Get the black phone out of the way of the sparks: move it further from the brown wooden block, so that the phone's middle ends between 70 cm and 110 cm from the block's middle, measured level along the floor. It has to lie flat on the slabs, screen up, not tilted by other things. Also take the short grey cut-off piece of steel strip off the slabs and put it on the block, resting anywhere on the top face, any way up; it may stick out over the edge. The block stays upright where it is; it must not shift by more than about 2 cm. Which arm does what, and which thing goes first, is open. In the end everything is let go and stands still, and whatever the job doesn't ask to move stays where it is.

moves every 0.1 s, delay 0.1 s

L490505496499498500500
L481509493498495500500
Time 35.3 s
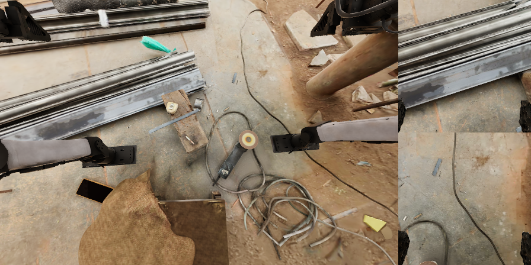C575 R597574348499590544600498506094 L396573330498589545600499508094

L466518485496492500500
L457523480496491500500
L450527471496489499500
L448528465496489499500
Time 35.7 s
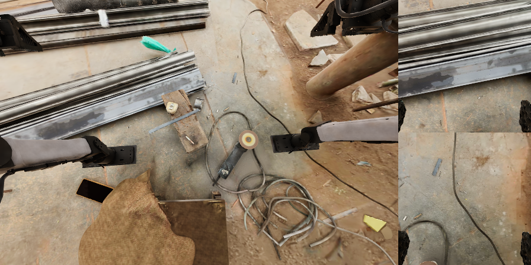C575 R597574348499590544600498506094 L383580324492592538598499521094

L451528458497489499500
L454528455497490499500
L460529450498490499500
L463528448498490499500
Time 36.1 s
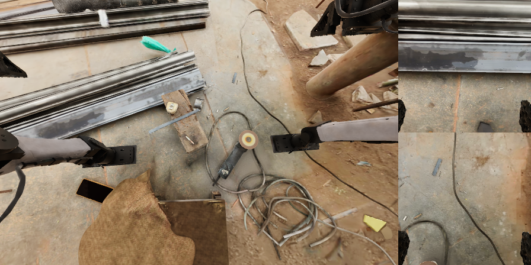C575 R597574348499590544600498506094 L363593306488596527590499544094

L469529444498490499500
L473528442498490499500
L480531439497490498500
L484532438497490498500
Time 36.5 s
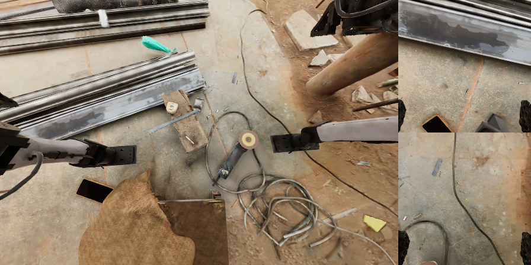C575 R597574348499590544600498506094 L352604285487597519579499561094

L491534436496489497500
L495535434496489496500
L502537433495488495500
L508539431494488494500
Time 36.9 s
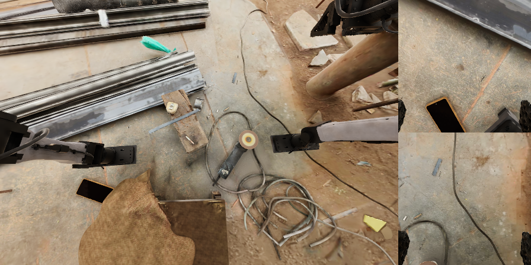C575 R597574348499590544600498506094 L350613265487598514568499574094

L517540432494488494500
L522540433494488493500
L529541436494487493500
L534542438495487492500
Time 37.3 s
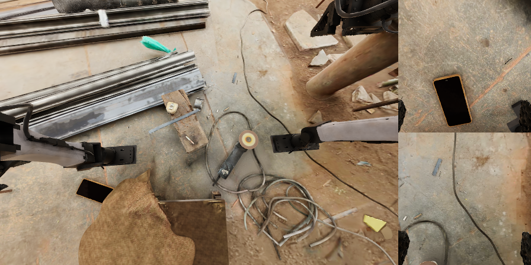C575 R597574348499590544600498506094 L355625242491599507551499586094

L539546445495488492500
L541550450496489492500
L535554464497493494500
L527555473497495495500
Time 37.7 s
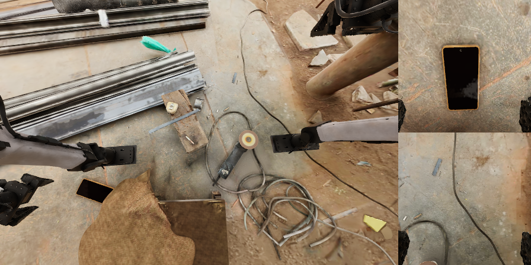C575 R597574348499590544600498506094 L367640224498600503533498594094

L514547485497500498500
L505539490497502499500
L500522494497503500500
L500511496
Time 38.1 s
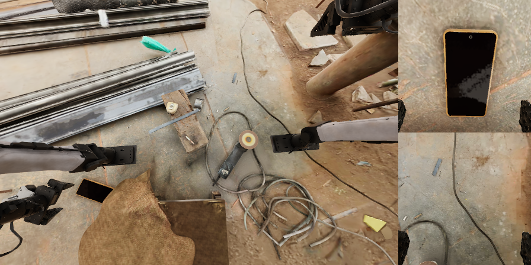C575 R597574348499590544600498506094 L372655219501600501529499596094

L503504499
L505504503
L507504505502501497500
L508504506503501497500
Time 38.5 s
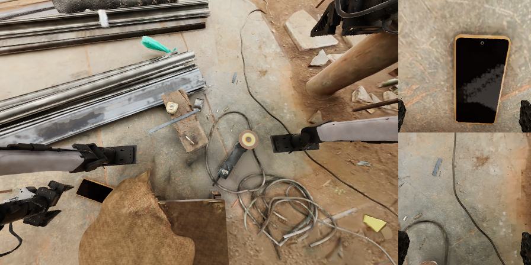C575 R597574348499590544600498506094 L370655217498600498529503596094

L509504507503501497500
L509504507503501497500
L509504507503501496500
L510504507503501496500
L510504507503501496500
L510504507503501496500
L510504507503501496500
L512510504501503498500
L513517500499504500500
L520525500498504500500
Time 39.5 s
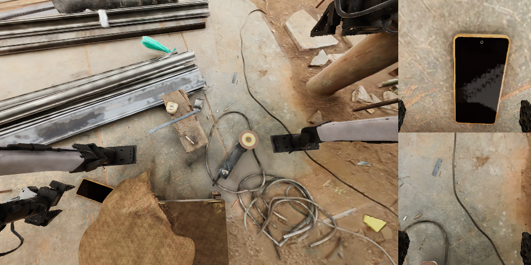C575 R597574348499590544600498506094 L372657218499600498530502595094

L521528499497504500500
L521529499498503500500
L518529499498502500500
L511527498
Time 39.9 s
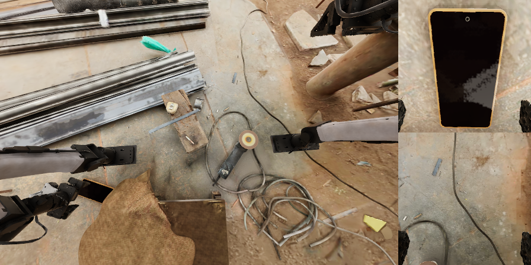C575 R597574348499590544600498506094 L381667220501600499531501595094

L505526499499501500500
L501521497
L500516497500501500500
L500512498
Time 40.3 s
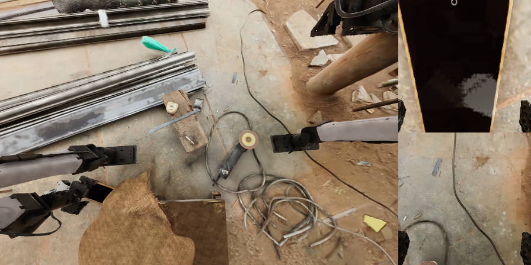C575 R597574348499590544600498506094 L383674220502600500532499595094

L500511499
L500511500
L501511500
L502511502502500499500
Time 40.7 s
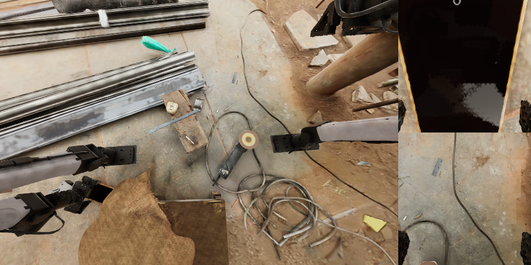C575 R597574348499590544600498506094 L383678220501600500532500595094

L504512503
L501507501
L496502497500499501500
L495500496
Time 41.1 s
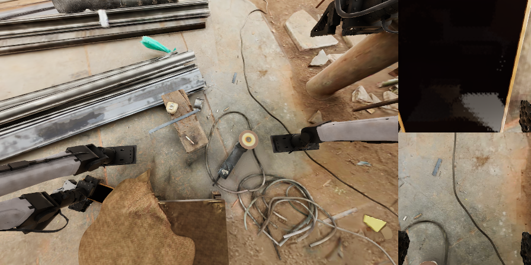C575 R597574348499590544600498506094 L384680221503600501531498595094

L495500496
L496500496
L496500496
L496500496
L496500496
L496500496
L496500496
L496500496
L496500496
L496500496
L496500496
L496500496
L496500496499499501460
L496500496499499501460
L498500498500499500460
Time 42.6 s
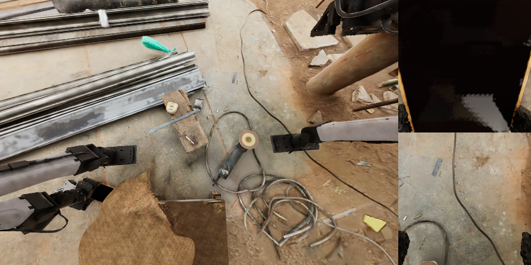C575 R597574348499590544600498506094 L383680220502600500531499595077

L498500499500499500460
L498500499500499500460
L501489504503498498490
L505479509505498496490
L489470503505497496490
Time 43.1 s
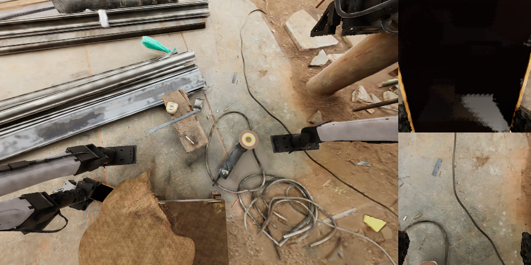C575 R597574348499590544600498506094 L383680221503600501531498595077

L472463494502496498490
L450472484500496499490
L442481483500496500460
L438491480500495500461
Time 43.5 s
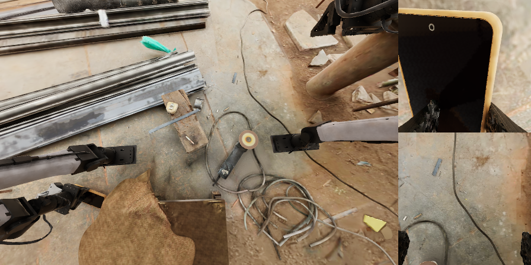C575 R597574348499590544600498506094 L370671216502600500532499595033

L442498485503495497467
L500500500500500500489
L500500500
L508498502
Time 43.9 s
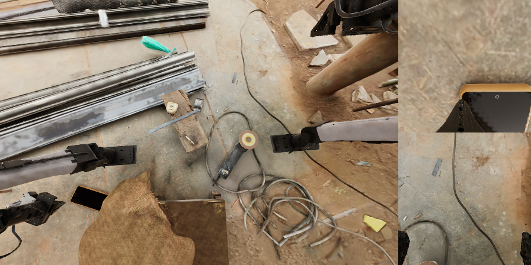C575 R597574348499590544600498506094 L358672211501600498532501595000

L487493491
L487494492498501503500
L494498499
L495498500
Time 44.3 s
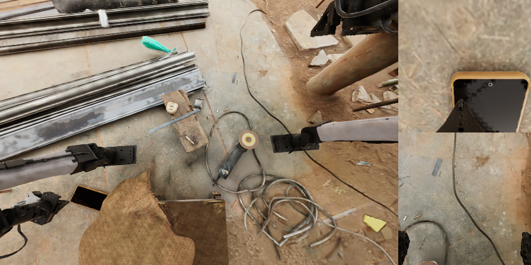C575 R597574348499590544600498506094 L359671210500600498531502595000

L496498500
L505498501500500500525
L515498501500500500525
L528497503501500500540
L535495502500499501534
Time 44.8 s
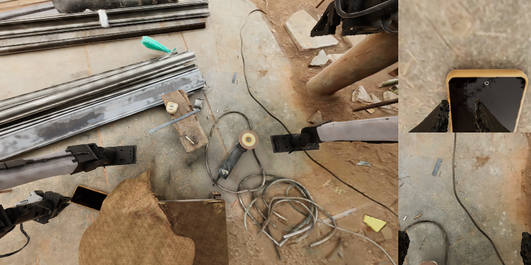C575 R597574348499590544600498506094 L362672211502600499531500595029

L533492498499499502540
L527493496497501503536
L517501495497502503528
L509508496498503503513
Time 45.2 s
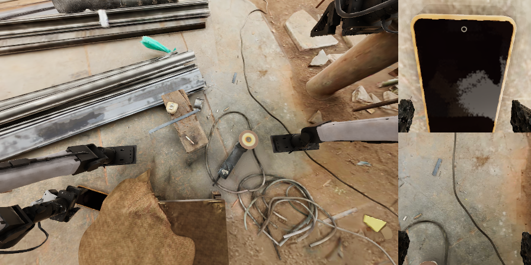C575 R597574348499590544600498506094 L375673213503600502527498596085

L501505495498503503500
L498503496498502502500
L500502500
L501502503
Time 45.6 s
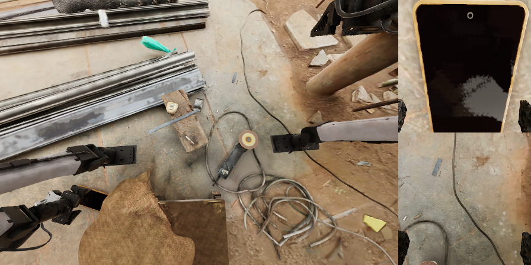C575 R597574348499590544600498506094 L376674211501600498529502596093

L502502504
L502502504
L502502504
L502502504
L502502504
L502502504
L502502504
L502501504
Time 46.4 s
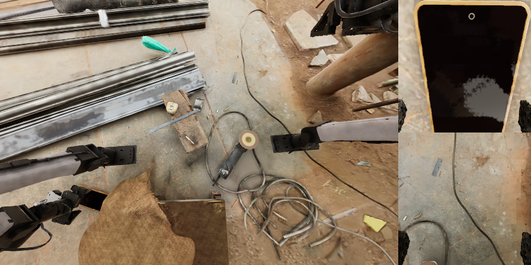C575 R597574348499590544600498506094 L376674211501600498529502596093

L501501503
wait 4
L501503502
L502506502
L502509501
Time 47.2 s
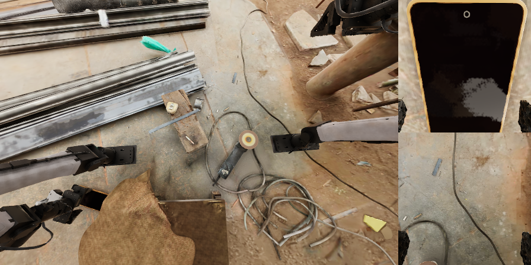C575 R597574348499590544600498506094 L376675212501600499529500596093

L501509500
L499508498
L498508497
L498508496
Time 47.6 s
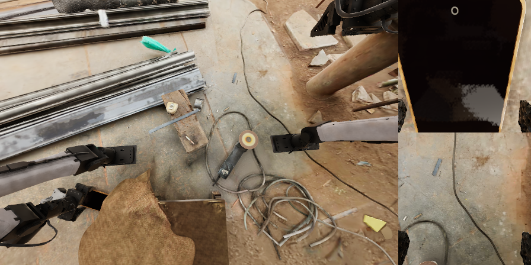C575 R597574348499590544600498506094 L377678213502600500530499596093

L498508497
L498505497
L498502497
L498500497
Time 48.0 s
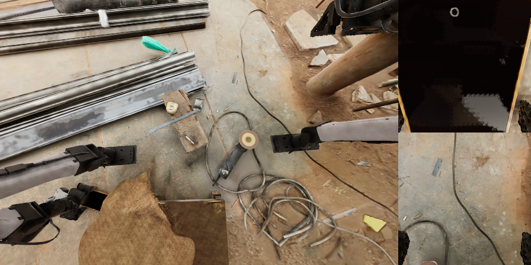C575 R597574348499590544600498506094 L377680213502600500530499596093

L499500498
L499500498
hold
hold
L500500499500500501460
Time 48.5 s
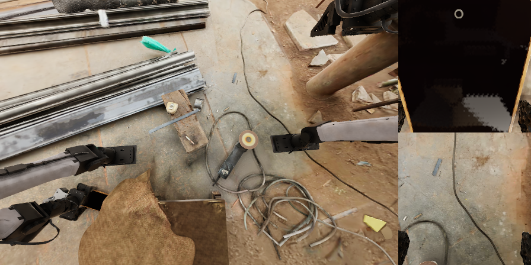C575 R597574348499590544600498506094 L377681212501600500530500596093

L500500499500500501460
L500500499500500500460
L500500499500500500460
L500500499500500500460
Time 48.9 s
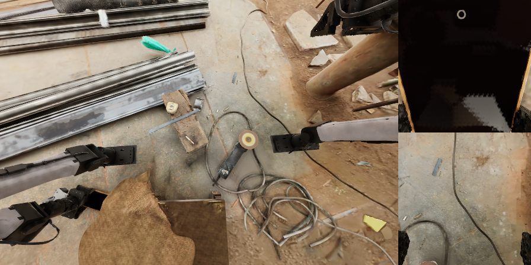C575 R597574348499590544600498506094 L376681212501600499530500595077

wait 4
L502490503502498499490
L504479507504497498490
L486472504504496497490
L468466498503496498490
L443471487499496500490
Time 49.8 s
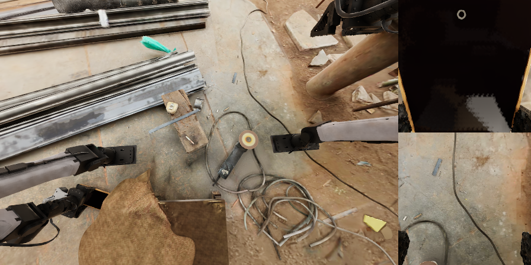C575 R597574348499590544600498506094 L376678213505600503529496596077

L431478485498496502490
L433486490501495500490
L440495497504495497490
L443498499505495496490
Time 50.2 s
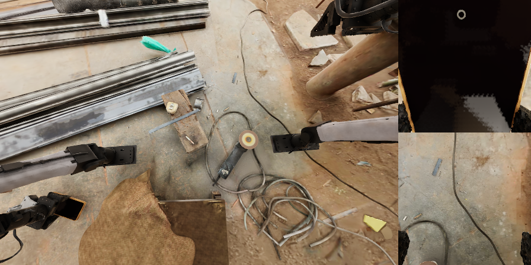C575 R597574348499590544600498506094 L353673205500600498531502595077

L441496498504496497490
L447499496502496499490
L455503497501497500490
L476508502502497499490
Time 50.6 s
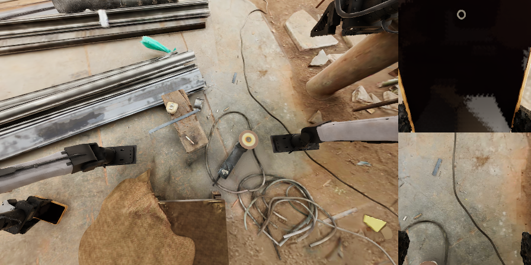C575 R597574348499590544600498506094 L331675201499600497531503595077

L489511504502497499490
L498509506502497499490
L498507505502497499490
L495502503
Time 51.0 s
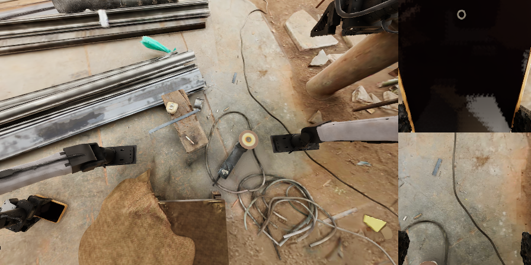C575 R597574348499590544600498506094 L330680202502600499531500595077

L494500502
L492497501500497502490
L492497501500497502490
L492497501500497502490
L492497501500497502490
L492496501500497502490
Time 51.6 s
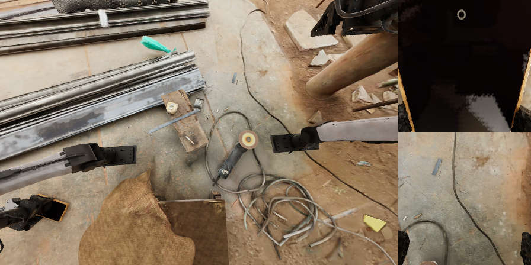C575 R597574348499590544600498506094 L331680202503600500531500595077

L493497501
L493497501
L493497501
L493497501
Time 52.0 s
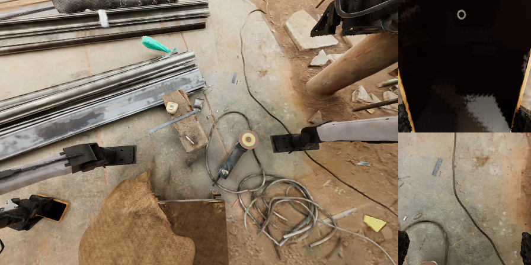C575 R597574348499590544600498506094 L331680202503600500529500596077

L493497501
L493497500
L495497500
L497498500
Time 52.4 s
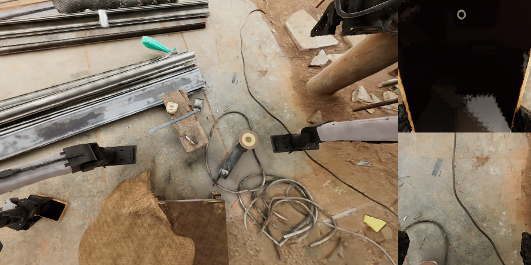C575 R597574348499590544600498506094 L329680203502600499529500596077

hold
hold
hold
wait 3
L499499500500500500518
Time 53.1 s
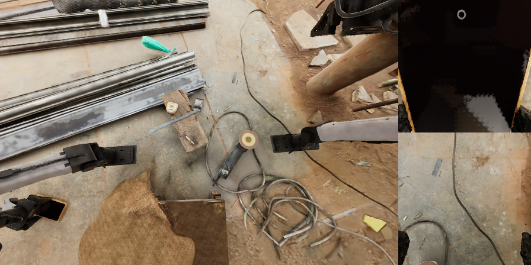C575 R597574348499590544600498506094 L329680203501600499529500596077

L500499499500500500517
L500499499500501500516
hold
L503500501
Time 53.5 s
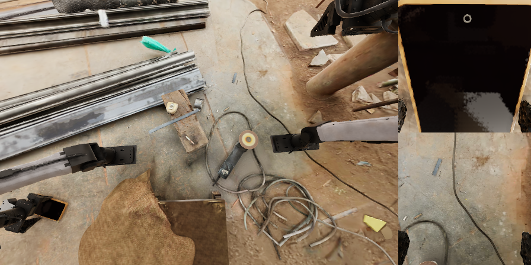C575 R597574348499590544600498506094 L328679202501600499529501596093

L502500501
L502490501501501503500
L502479501502501506500
L502461502504500512500
L500442501505501517500
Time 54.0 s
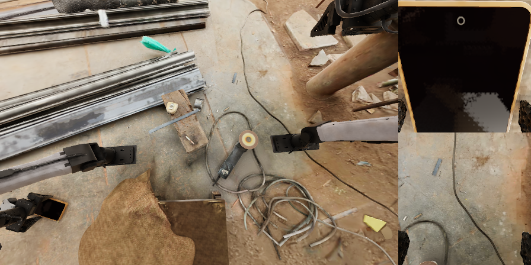C575 R597574348499590544600498506094 L329679204499600502529499596093

L497429496504501522500
L496427494504501524500
L500442500505503520500
L502456505505504516500
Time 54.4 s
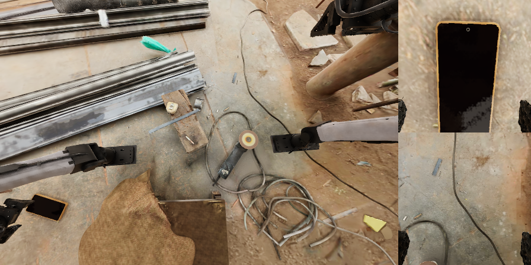C575 R597574348499590544600498506094 L327660202479598505526501597093

L504474507505504510500
L505486508503504505500
L506491506502503503500
L507492505501502502500
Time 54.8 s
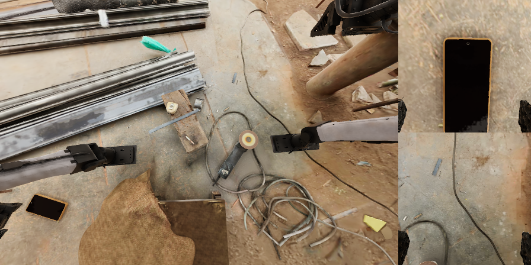C575 R597574348499590544600498506094 L326653202469595509527500596093

L508493504
L508492504
L507492503
L506491502
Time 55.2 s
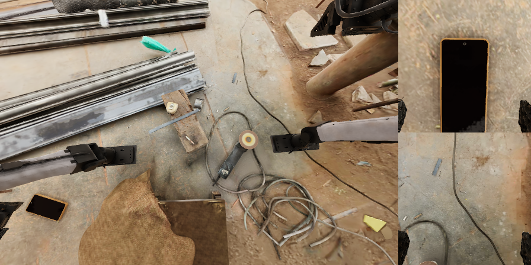C575 R597574348499590544600498506094 L326653203469595510528499596093

L506491501
L506491501
L506491501
L506491501
L506491502
L505491501
L503494500
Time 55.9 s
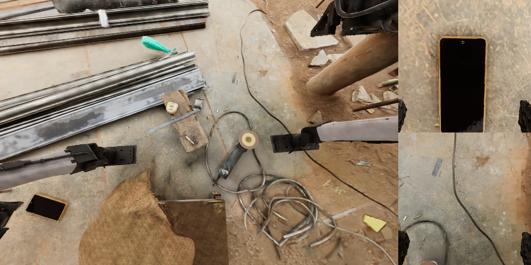C575 R597574348499590544600498506094 L327652203469595510528499596093

L503497501
L503498501
L503498501
L503498501
L503498501
L503498501
L503498501
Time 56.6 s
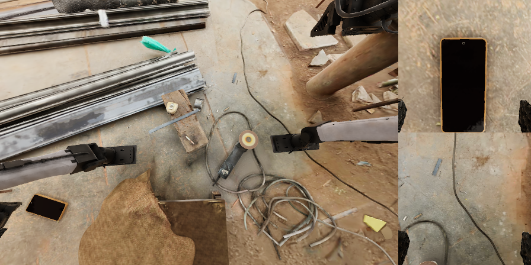C575 R597574348499590544600498506094 L327651203468594509529500596093

L502498500
hold
hold
hold
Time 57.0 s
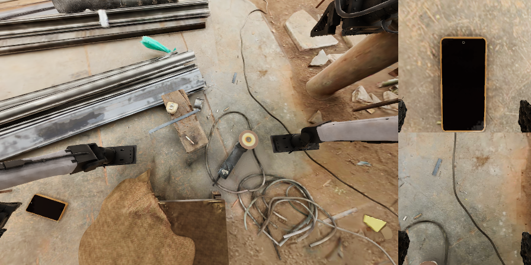C575 R597574348499590544600498506094 L327651203468594509529500596093

R496508505499501500500
R493517510497502500500
R486533519494504500492
R480545527492506500492
R474556535491508500488
R471561539491510501492
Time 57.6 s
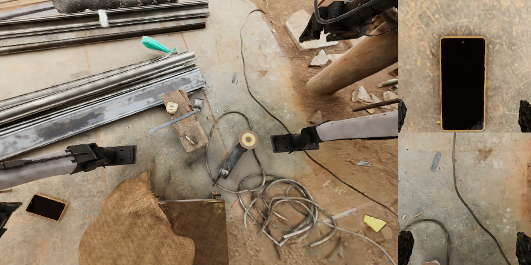C575 R594584353501593536600498504085 L328651203468594510529500596093

R470563542492512502488
R470564542492512502492
R469564542492512503489
R468564540491512503492
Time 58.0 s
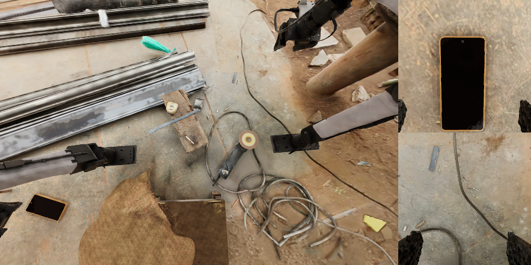C575 R586605365505597523600496494070 L328651203468594510529500596093

R465562541491512504488
R463557543493511506492
R463558541493511506490
R465560537492511506493
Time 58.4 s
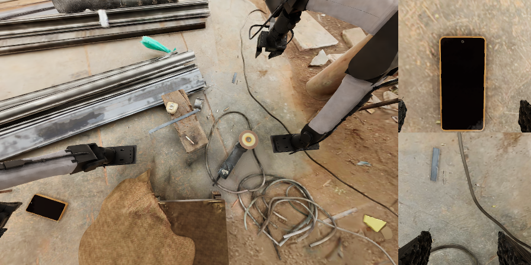C575 R578627377507599511599495484056 L328651203468594510529500596093

R468564532491510505490
R470568527490510505494
R476565518491508504495
R481561511492506503500
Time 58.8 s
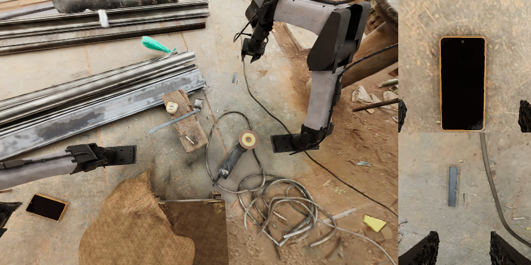C575 R569649390503600503597498475045 L328651203468594510529500596093

R488548502494504502500
R491538500497503502500
R493522499499502502500
R494514498
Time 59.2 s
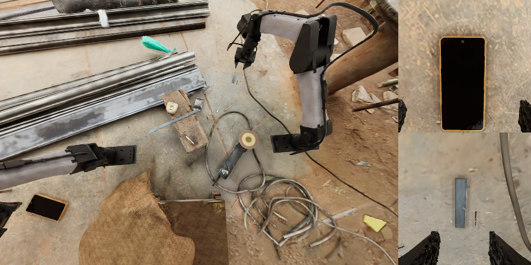C575 R567663392502600499596498472043 L328651203468594510529500596093

R497513493497501500500
R498513490495501500500
R499513489495501499500
R499513488495501499500
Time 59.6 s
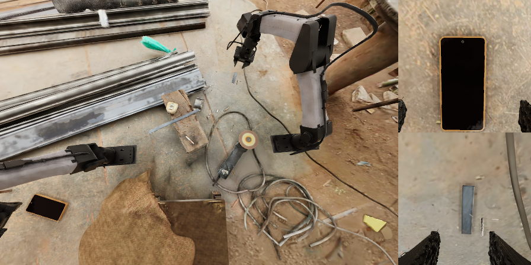C575 R566663394500600502596501471043 L328651203468594510529500596093

R499513489495501499500
R499513489495501499500
R499513488495500499500
R499513488495500499500
R500513488495500499500
R500513488495500499500
R500513488495500499500
R499512488495500499500
R499512488495500499500
R499520488494501500500
R498529488494501500500
R498541485493501500500
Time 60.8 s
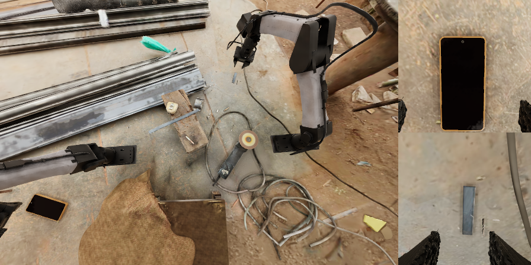C575 R566663395500600503596501471043 L328651203468594510529500596093

R500551482492501500500
R501552481491501499500
R501548483492501499500
R500537486494501499500
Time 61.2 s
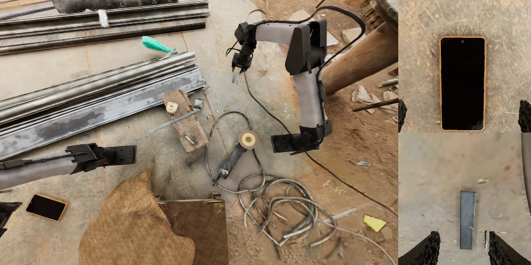C575 R566674393500600499596500471043 L328651203468594510529500596093

R500529488495501499500
R500525488495501499500
R500525487495501498500
R501526485494501498500
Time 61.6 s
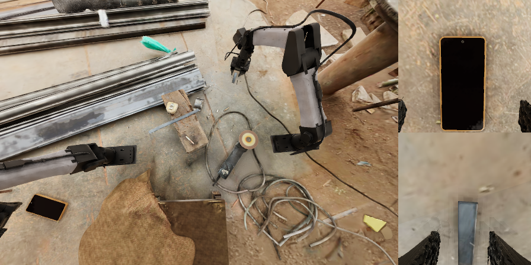C575 R566679393500600499596500470043 L328651203468594510529500596093

R501526485494500498500
R501521490496500498500
R502518494498500498500
R502518494497500498500
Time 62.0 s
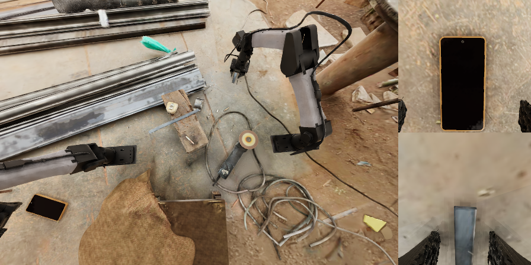C575 R566681392500600498595499470043 L328651203468594510529500596093

R502518492497500498500
R501518492497500498500
R501518492497500498500
R501518492497500498500
R501518492497500498500
R502518492497500498500
R502518492497500499500
R502517492497500499500
R502517492497500499500
R501517492497500499500
R502517492497500499500
R502517492497500499500
R502517492497500498460
R501517492497500499460
R502517491496500499480
R502517489495500498486
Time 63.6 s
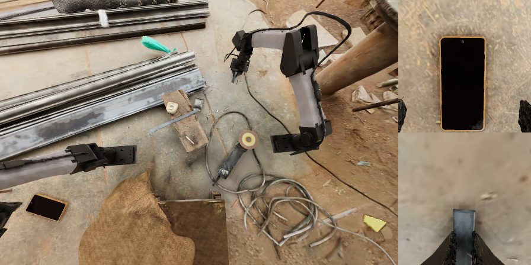C575 R566681393500600499595500470015 L328651203468594510529500596093

R502517489495500498486
R502517489495500499486
R503517489496500499490
R502517489496500499490
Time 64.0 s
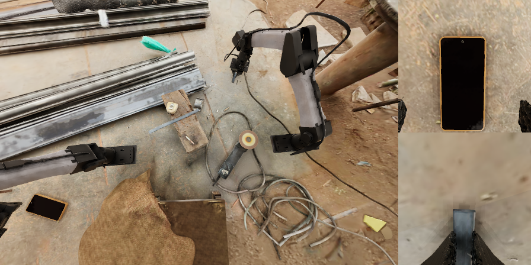C575 R566681393500600499595499470015 L328651203468594510529500596093

R503517489496500499490
R503517489496500499490
R502517489496500499490
R502517489496500499490
R503517489496500499490
R503517489496500499490
R502517489496500499490
R502517489496500499490
R503517489496500499490
R503517489496500499490
R503517489496500499490
R504506485494500498490
R506494481492500497490
R507472479491499497490
R507450478491499497490
R504429476492496497490
R498407481495493499490
R484394482500485501490
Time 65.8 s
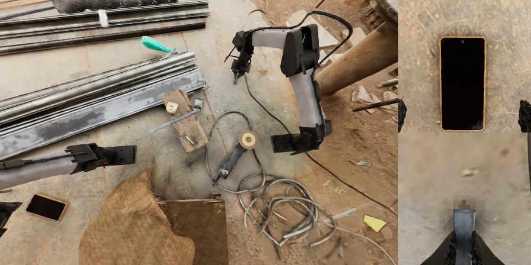C575 R568675387504599490596493471015 L328651203468594510529500596093

R474392479503479503490
R464407464503470503490
R459425452502464502490
R458448440500460500490
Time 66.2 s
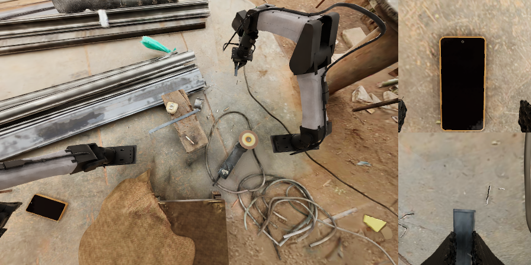C575 R555651383501600498600499495015 L328651203468594510529500596093

R461464433498458499490
R463474432498457498490
R463476436499457499490
R461474440501457501490
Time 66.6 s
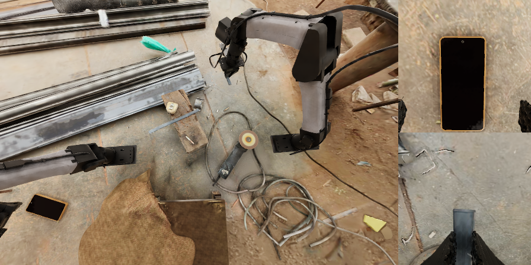C575 R541649363505600494595497532015 L328651203468594510529500596093

R460473442501458502490
R460473443502458503490
R460473444501457503490
R462474444501457503490
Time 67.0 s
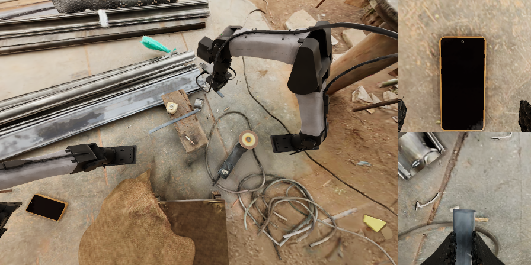C575 R526649342507600495572498569015 L328651203468594510529500596093

R461474444500457502490
R461474445500457502490
R462477445499457500490
R468489442498457496490
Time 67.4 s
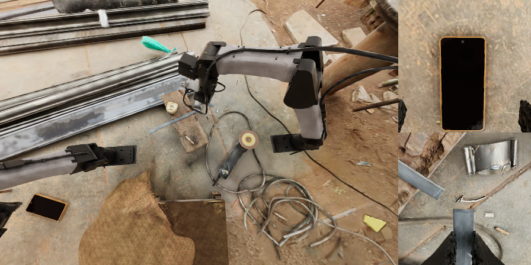C575 R507643321501600500530500595015 L328651203468594510529500596093

R474498441497458492490
R474506448498462493490
R473509455499467496490
R485517472500479497490
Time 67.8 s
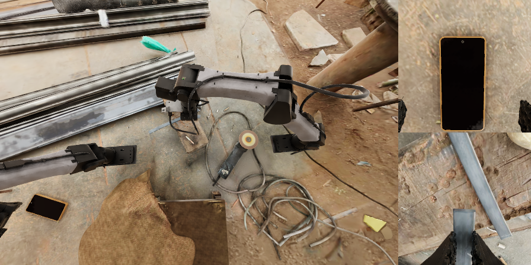C575 R491646302499600500491500600015 L328651203468594510529500596093

R498524487500489497490
R510523497499495496490
R510521503500498497490
R507513504500499498490
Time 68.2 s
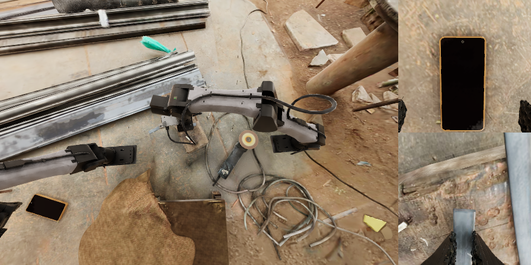C575 R492656297504600500482501598015 L328651203468594510529500596093

R505506504500499499490
R505503504
R504500504500499500490
R504500504
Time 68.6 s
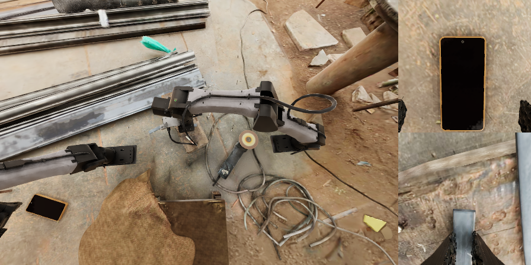C575 R492656297504600500482501598015 L328651203468594510529500596093

R504500504
R504500504
R504500504
R504500504
R504500504
R504500504
R504500504
R504500504
R504500504
R504500504
R504500504
R504500504
R504500504500499500520
R504500504500499500520
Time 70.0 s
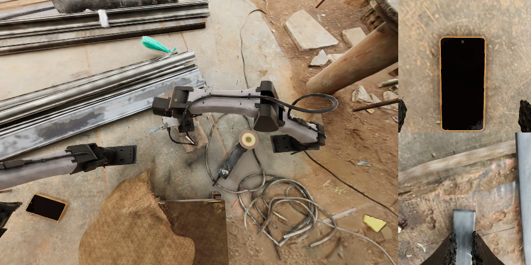C575 R492656297504600500482501598017 L328651203468594510529500596093

R504500504500499499516
R506500500
R506500499
R506500499
R505488500498499501500
R505476500498499502500
R505457499497499506517
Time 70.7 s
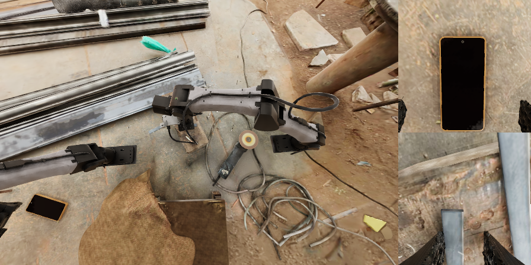C575 R491656299502600502482499598034 L328651203468594510529500596093

R504438498497499509517
R503428497496498513540
R498423499496499516540
R498439500497499513529
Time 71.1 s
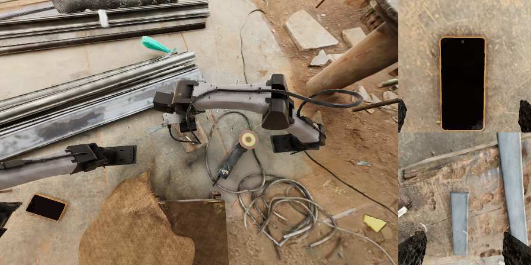C575 R493648298498600500482499598075 L328651203468594510529500596093

R498458501497499510509
R501475501498499505500
R504481500497499503500
R503479500498499504500
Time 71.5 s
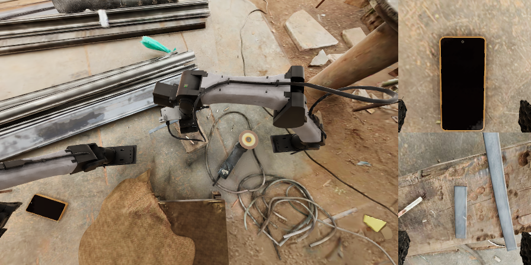C575 R492640298492600500482499598093 L328651203468594510529500596093

R503479500498499504500
R503478501498499504500
R501475501498499504500
R501475501498499504500
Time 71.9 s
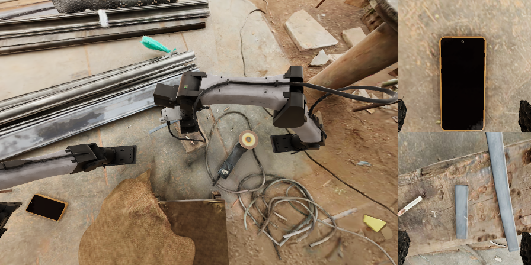C575 R492642298492600499481499598093 L328651203468594510529500596093

R501474501498499504500
R500474501498499505500
R500474501498499505500
R500474501498499505500
R501474501498499505500
R500500500500500500500
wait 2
R502499502
R502499502
R502499501
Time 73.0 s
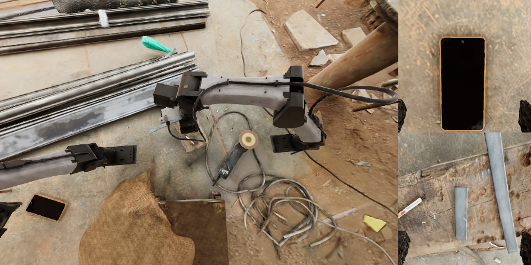C575 R492641298492600499481499598093 L328651203468594510529500596093

R502499501
R502499501
R502499501
R502499501
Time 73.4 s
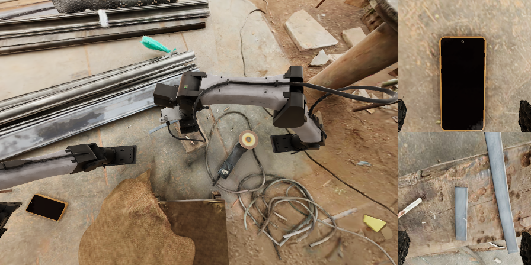C575 R492641298492600499481499598093 L328651203468594510529500596093

R502499501
R502499500
R502499500
R502499500
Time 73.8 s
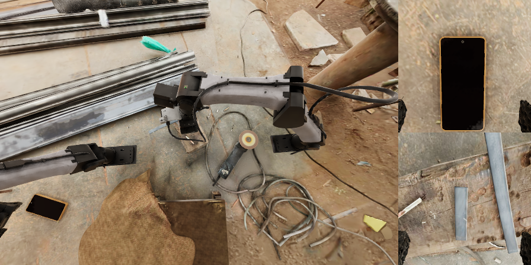C575 R492641298492600499481499598093 L328651203468594510529500596093

hold
hold
hold
hold
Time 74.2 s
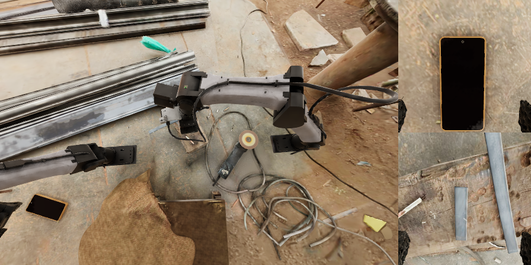C575 R492641298492600499481499598093 L328651203468594510529500596093

done
